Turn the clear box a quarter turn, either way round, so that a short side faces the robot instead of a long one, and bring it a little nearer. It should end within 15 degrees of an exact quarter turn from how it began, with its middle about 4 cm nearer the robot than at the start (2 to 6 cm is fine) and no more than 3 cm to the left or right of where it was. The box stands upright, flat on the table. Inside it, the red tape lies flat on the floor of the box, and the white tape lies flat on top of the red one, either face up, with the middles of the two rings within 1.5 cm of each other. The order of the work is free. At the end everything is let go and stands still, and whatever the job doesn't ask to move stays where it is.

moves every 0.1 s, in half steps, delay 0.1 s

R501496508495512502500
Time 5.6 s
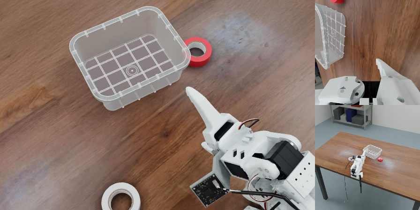C564 R516625299455578543557562446114

R503486521492524508500
R504474535489542514488
R507470547481556517488
R505466552482558519483
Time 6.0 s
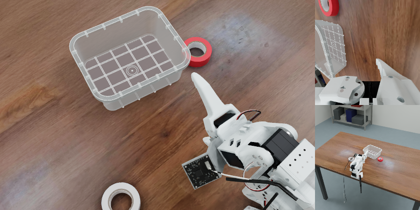C564 R518624304464583542537554425104

R507466551484556518489
R507468551485556520485
R505470552485558520489
R507472556486558519484
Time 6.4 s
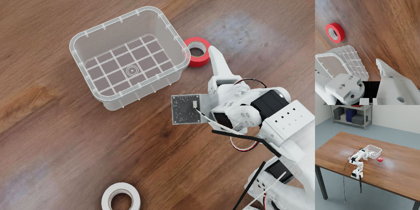C564 R519619313473587542495542410085

R509476555486558519489
R511480554486558519484
R511484554484558518489
R511488556486558517484
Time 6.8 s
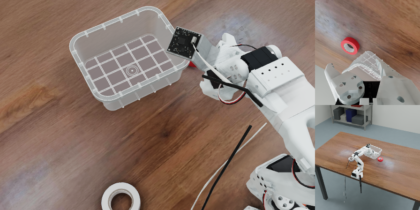C564 R520615324480589540452527416066

R511492556486558519489
R513502555486558517484
R517508558488560516489
R518522556489560516484
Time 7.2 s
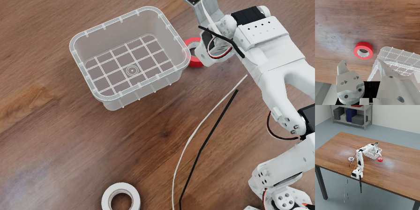C564 R522617335487593535418510443047

R517534554491556515489
R509532540494538511490
R501522528501522506495
R500506515502510505500
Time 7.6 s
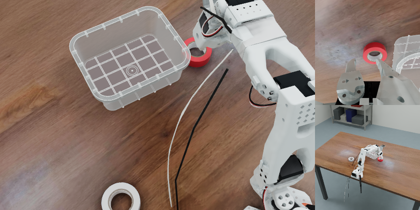C564 R524625341491595529405500468034

R501496513505504502500
R501492513508502503500
R503496507
R502496505
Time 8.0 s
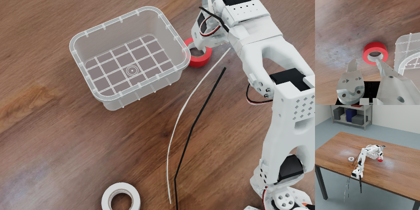C564 R524625342490595530405500469033

R503492507505502502500
R503496507
R503494507
R502494505
R503494507505502502500
R503494507
R503494507
R503494507
R503494507
R503496507
R502494505
R505494507
R503496507
R502496505
R505494507
R503494507
R503494507
R505494507
R503494507505502502500
R503494507
R502510514505504502500
R503522521505504502500
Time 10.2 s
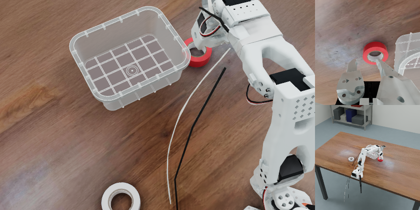C564 R523626342490595531405500469033

R504530518
R503526516505504502500
R506518513505504502488
R510514513504504500488
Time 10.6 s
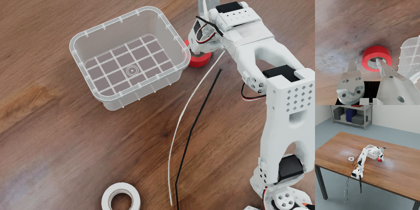C564 R523632344490594531405500469029

R509504511505504502471
R510500509504504500477
R510496507503504501488
R508494508505504502488
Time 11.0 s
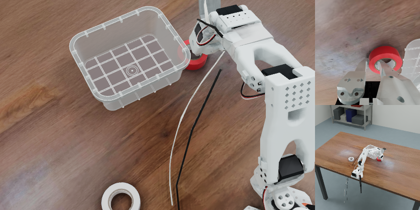C564 R524633345490595531404500470013

R508486508505504502488
R508480508
R516444512504508500490
R522410516505510502490
R516430521512508503490
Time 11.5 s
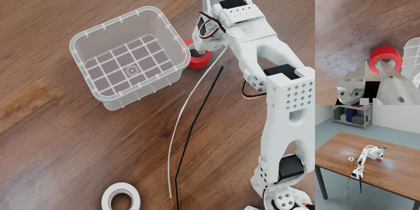C564 R526625345492595529404500473013

R507474512508504503490
R507492506
R506490508505502502490
R505492507505502502490
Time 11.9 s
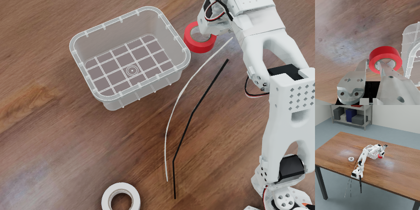C564 R526622346492595531403500474013

R507494506
R507496506
R505492507
R506492508
R507494506
R507492506
R508494508
R507494506
R505496507
R505494507
R507494506
R506496504
R505494507
R506494508
R505494507
R505494507
R505494507
R507494506
R507494506
R507494506
R503466507505502502490
R503436507
R478420505519492505490
R451418497530482509490
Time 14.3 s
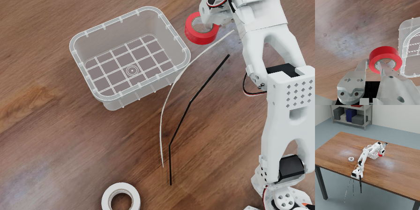C564 R525614346491594533404500473013

R436454489518476505490
R438488488511476504490
R437506486505476502490
R445522489500480500490
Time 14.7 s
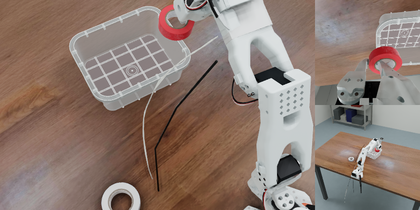C564 R511610342482592535411500455013

R447532495497482499490
R451540493497484497490
R468520497503490501490
R471524499503492501490
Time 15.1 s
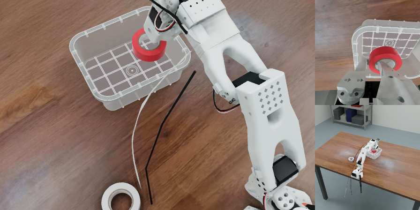C564 R502618339480594529417500444013

R466538497500490500490
R465540496500488500490
R472528501503492503490
R484514503
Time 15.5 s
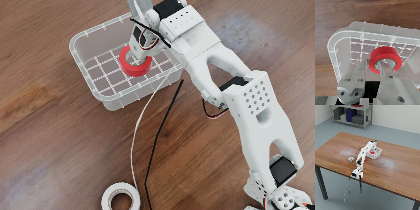C564 R496626337480594526421500438013

R493512505503500501490
R497514508
R496516506
R498510505
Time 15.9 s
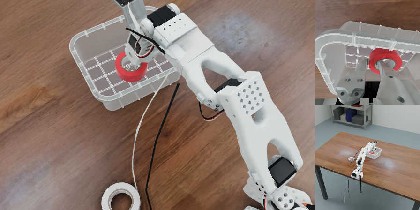C564 R495630337480595525422500438013

R498506505
R498508505
R498506505
R498500505
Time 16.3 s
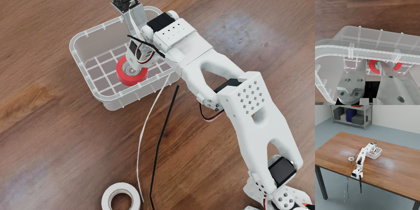C564 R495632337480595526422500438013

R498500505
R498500505503500501514
R495498504503500501510
R494498501503498501514
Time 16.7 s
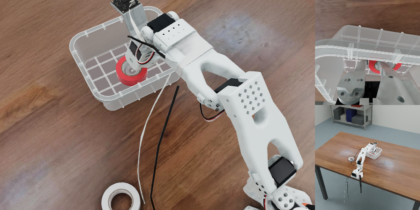C564 R495633337480594526422500437022

R492490501503498503507
R495492502503500503505
R497492503
R498494505
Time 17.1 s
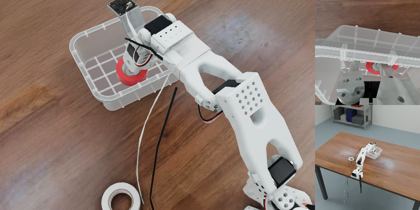C564 R494633337479594525423500436029

R499494507
R499494507
R498494505
R499492507
R501494506
R498494505
R498494505
R498494505
R498494505
R498494505
R498494505
R498494505
R501494506
R498492505
R498492505
R498494505
R499492507
R499494507
R498494505
R498494505
R499494507
R501494506
R501470502
R504446498
R500424465504492505500
R495416434504482505500
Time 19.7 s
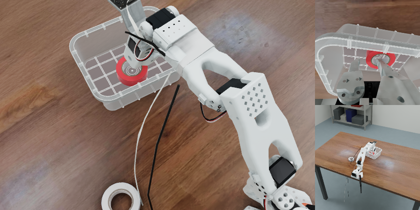C564 R494623333478594526424500435029

R494432411503474503500
R495450404501470502500
R493476394503464503500
R494500391502458504500
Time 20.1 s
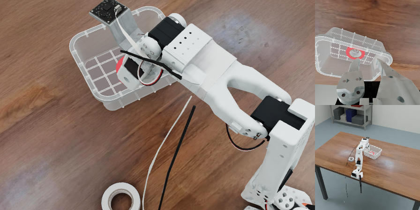C564 R493612312472594520442500418029

R492524392502454504500
R488536394503450507500
R492542397502450505500
R493540405501452506500
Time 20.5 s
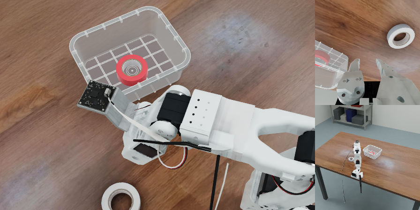C564 R492620288465593509476500403029

R495528439501468506500
R495516469500484504500
R493502488501494506500
R495498498
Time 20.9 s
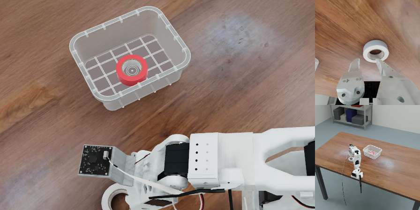C564 R491624279463593503493500400029

R495496502
R495498504
R495498502
R495496504
R495494502
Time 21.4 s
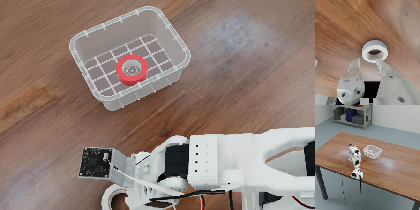C564 R491625279463593503493500400029

R495496502
R495496504
R495496502
R495496502
R495496504
R495496502
R495496502
R495496502
R495496502501502506500
R495496502
R495496502
R495496502
R495496502
R495494502
R493494503
R495496502
R495496502
R495496502
R487510506
R479526507
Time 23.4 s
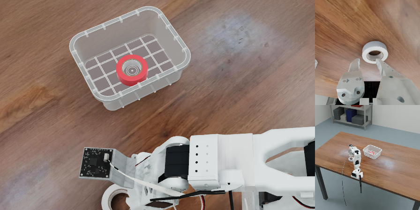C564 R490625279461592503493500400029

R484532507
R489530505
R492522508499504503492
R495516513501506502492
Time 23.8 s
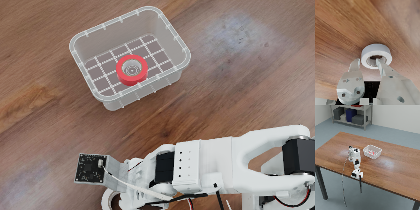C564 R488632279462592503493500400026

R496506517500508504474
R497500519500510504478
R497496514502506504486
R498496510501504502486
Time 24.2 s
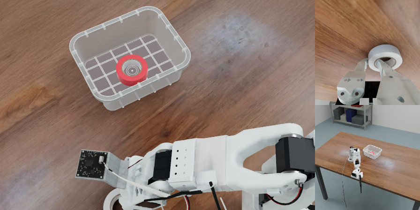C564 R488633281462592504490500401015

R499490507499504503486
R496482506
R499454522502510504490
R500426539501520506490
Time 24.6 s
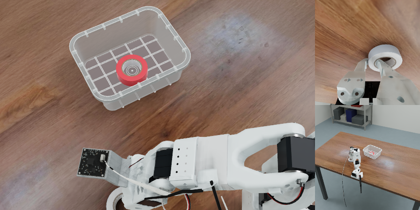C564 R490631282466594505487500401015

R493444529502514510490
R492480512501506508490
R494492507
R494492507
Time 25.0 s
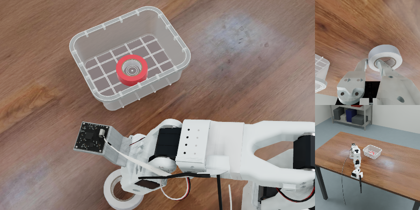C564 R490625285464593507482500402015

R494492507
R496492506
R494492507
R494492507
R496492506
R494492507
R494492507
R494492507
R494492507
R494492507
R494490507501502506490
R493492505
R494492507
R494492507
R494492507
R496492506
R494490507501502506490
R494492507
R493492505501502506490
R494492507
R494492507
R496480526501512506490
R500468546501522506490
R501452567502532505490
R503442582502538505490
R502448580503536507490
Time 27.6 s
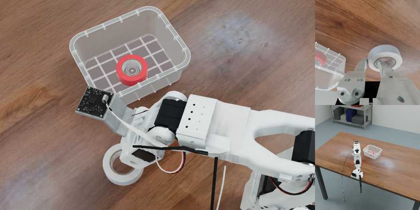C564 R491617297466593514462500408014

R503458571502530505490
R506466563502526504490
R506474567504526505490
R506478574504528505490
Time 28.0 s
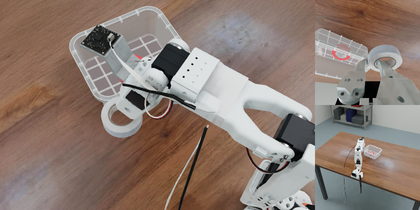C564 R492611310469593521444500417014

R509480575504528505490
R506492574504524505490
R508506573504524505490
R510510572504522505490
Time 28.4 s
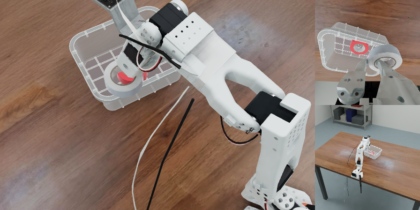C564 R493611325473593526430500428014

R508502549503514503490
R506518539504512505490
R506536543504512505490
R508542544503512503490
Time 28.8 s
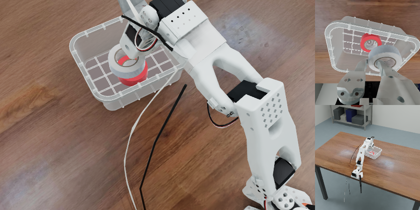C564 R494617333476593528424500435014

R505528537503510503490
R501520523506506504490
R502518514507502506490
R503518507
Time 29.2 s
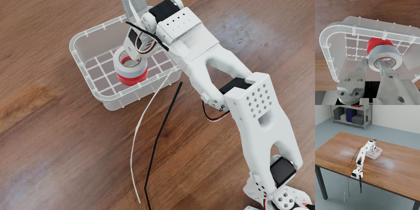C564 R495625336478593528422500437014

R502508510504504505490
R500504511506502504490
R504504509
R503502507
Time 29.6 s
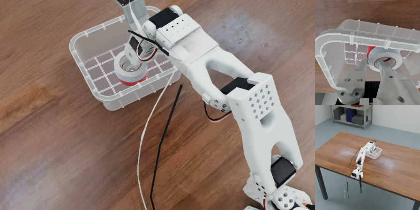C564 R494627337476592530422500437014

R503502507
R500502504503502501514
R498502501501500502508
R496498500503498501513
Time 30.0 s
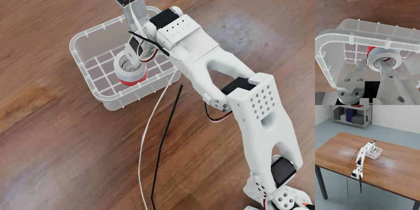C564 R494627337476592530422500437022

R490496498503496503507
R491494500503498503505
R495494504
R496492506
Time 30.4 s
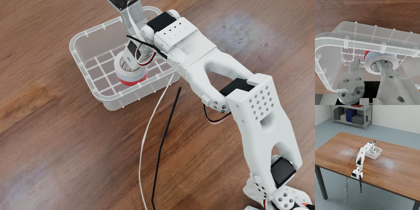C564 R494628336476593529423500436029

R499492507
R499492507
R499494507
R497492508
R499492507
R498492505
R498494505
R499496507
R499494507
R498494505
R498494505
R499496507
R498496505
R501496506
R498492505
R498494505
R499494507
R498494505
R498494505
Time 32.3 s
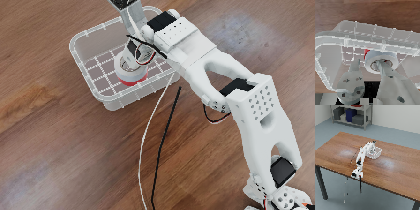C564 R493627336476592529423500436029

R500496504
R498494505
R499494507
R498494505
R502472499
R505450496503498503500
R501442487508474492500
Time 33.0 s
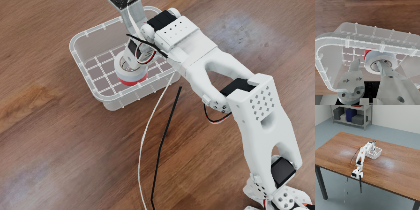C564 R494624335477593528423500436029

R497446477508452483500
R493452475508444483500
R493456475509444485500
R493462475510444489500
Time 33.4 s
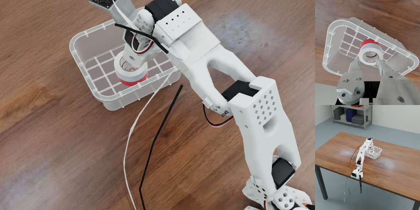C564 R494615328480596521455510411029

R493466475510444489500
R495482474507444486500
R496496476504446485500
R495498474502444484500
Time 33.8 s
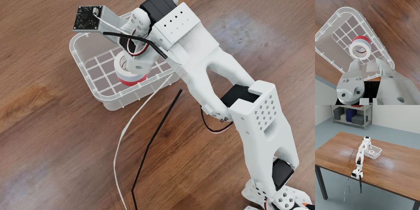C564 R492612323482597517498517401029

R495504469499442483500
R492502471501444487500
R494502472501446488500
R500502485501464493500
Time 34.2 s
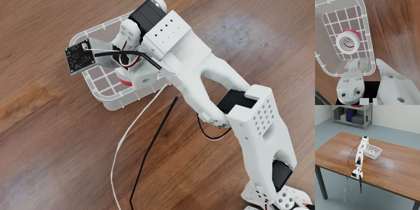C564 R491613315489599508542512410029

R504500498501482497500
R502496504502492499500
R502496504
R500494504
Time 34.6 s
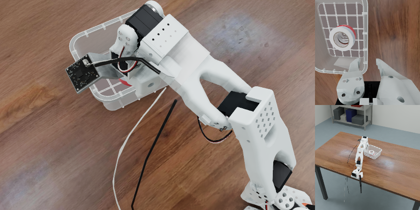C564 R492613314491599507549510414029

R498496505
R498496505
R500496504
R500496504
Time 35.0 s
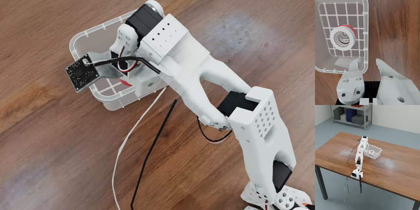C564 R492613314491599507549510414029

R500496504
R500496504
R500496504
R498496505
R498496505
R500496504
R500496504
R501496506
R500496504
R500496504
R500496504
R500496504
R501496506
R500496504
R498496505
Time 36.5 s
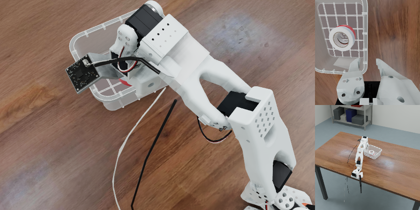C564 R492614314492599507549510414029

R498496505
R498494505
R501496506
R500498504
R500514509499502498500
R497528512497502497500
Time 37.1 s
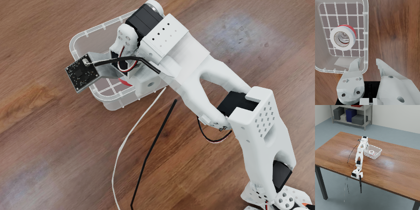C564 R492614314493600506549509413029

R496532515498502496493
R493524518503502503493
R493514518504502505473
R495506518503500503477
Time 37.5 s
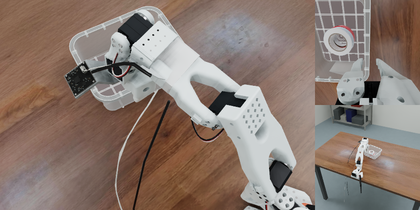C564 R491620316495600504549507413011

R497502512503500501489
R500502509501500502492
R507502506502494499492
R515504504502490499492
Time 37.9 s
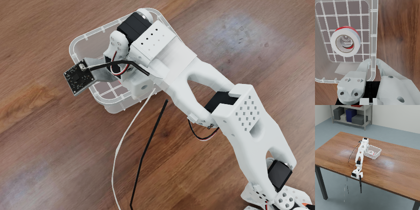C564 R490620317494600505552507415009

R523502503501480497492
R529504502500470496492
R533506505500468496492
R533506505499468494492
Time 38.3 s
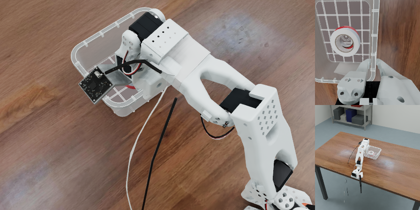C564 R495620316495600504569507428009

R531504506498468495492
R531506506498468495492
R529504507498466495492
R528504505498466495492
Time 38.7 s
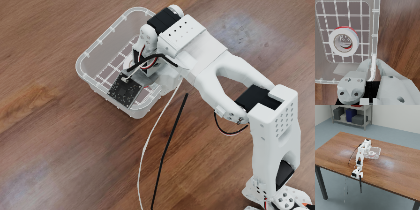C564 R500620318497600503585504448009

R527506506496466495492
R527506506496466495491
R527506506496468495491
R527506506496468495491
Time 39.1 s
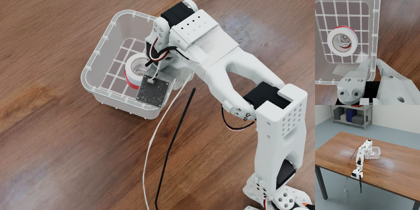C564 R505620319498600502596502473009

R525504507497466497491
R525504507497466499491
R523504507497466499491
R521506508497466497491
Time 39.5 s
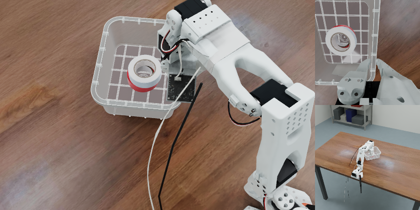C564 R509620320499600501600501500010

R519504514499466498491
R515504515499466498491
R510506518497468499491
R507504521499468498491
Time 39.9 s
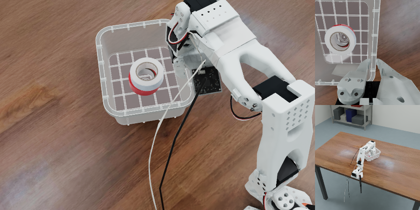C564 R511620323499600501597500526010

R507504521499466498491
R506504519500472500491
R504504514500482500491
R505506511497488499491
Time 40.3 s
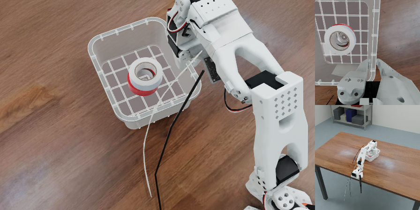C564 R511620326500600501589500546010

R503504512499488498491
R504504509500492500514
R507506506499498498509
R510502507500500500515
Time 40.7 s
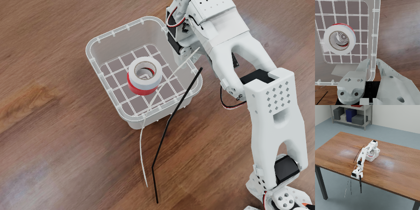C564 R511622327501600498586500551018

R513488510503502503509
R508490509503502503506
R506494508
R504498505
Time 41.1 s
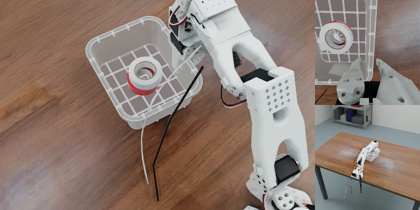C564 R513621327501600498586500551026

R502496505
R505498507
R502496505
R502496505
R505498507
R503498507
R503496507
R503496507
R503496507
R502496505
R502496505
R503496507
R503496507
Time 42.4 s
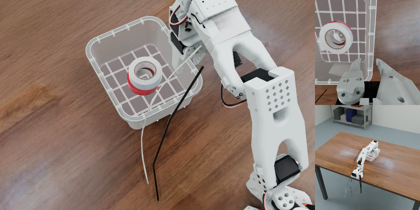C564 R513621327501600498586500551026

R505496507
R502498505
R502496505
R503496507
R504498505
R504498505
R502498505
R503496507
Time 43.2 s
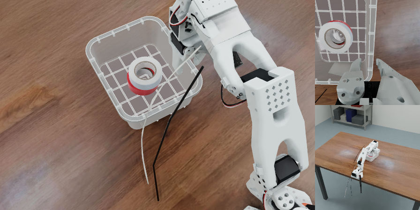C564 R513621327502600497586500551026

R503496507
R505480507509502505500
R507462506517502508500
R514442487520502511525
R525432472519502509525
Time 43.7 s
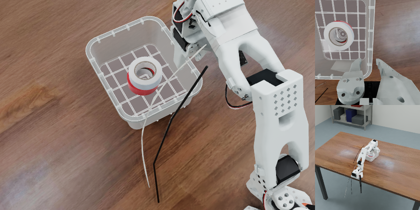C564 R514614325498600504586500551035

R519448479517500508524
R512468488511502506512
R508484494505502502506
R507492501
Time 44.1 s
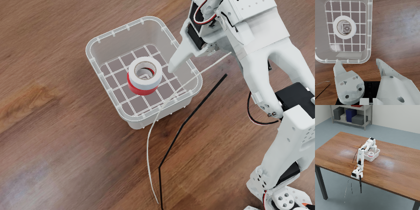C564 R516606322493599513586499551059

R503498503
R503496503
R503498503
R504498505
R503496503
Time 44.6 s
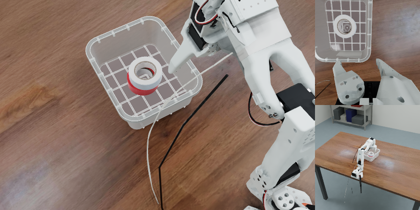C564 R516607321494599512586499551059

R502496505
R504496505
R504496505
R504496505
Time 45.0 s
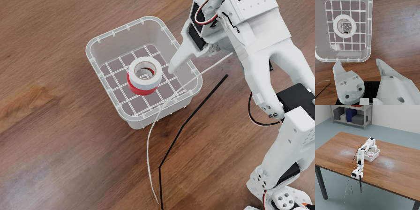C564 R516607321494599512586499551059

R504498505
R504496505
R504496505
R503496503
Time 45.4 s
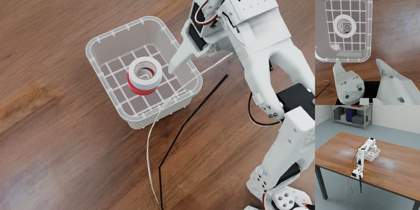C564 R516607321494599512586499551059

R502498505
R502496505
R504496505
R502496505
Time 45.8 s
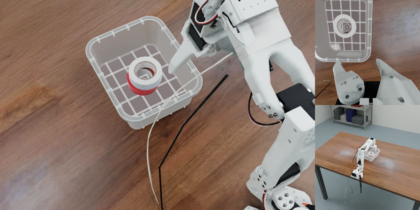C564 R516607321494599512586499551059

R502496505
R503496503
R504496505
R502496505
R502496505
R502496505
R502496504
R504496505
R504496505
R502496505
R502498505
R504498505
R502496505
R502496504
R504496505
R504496505
done
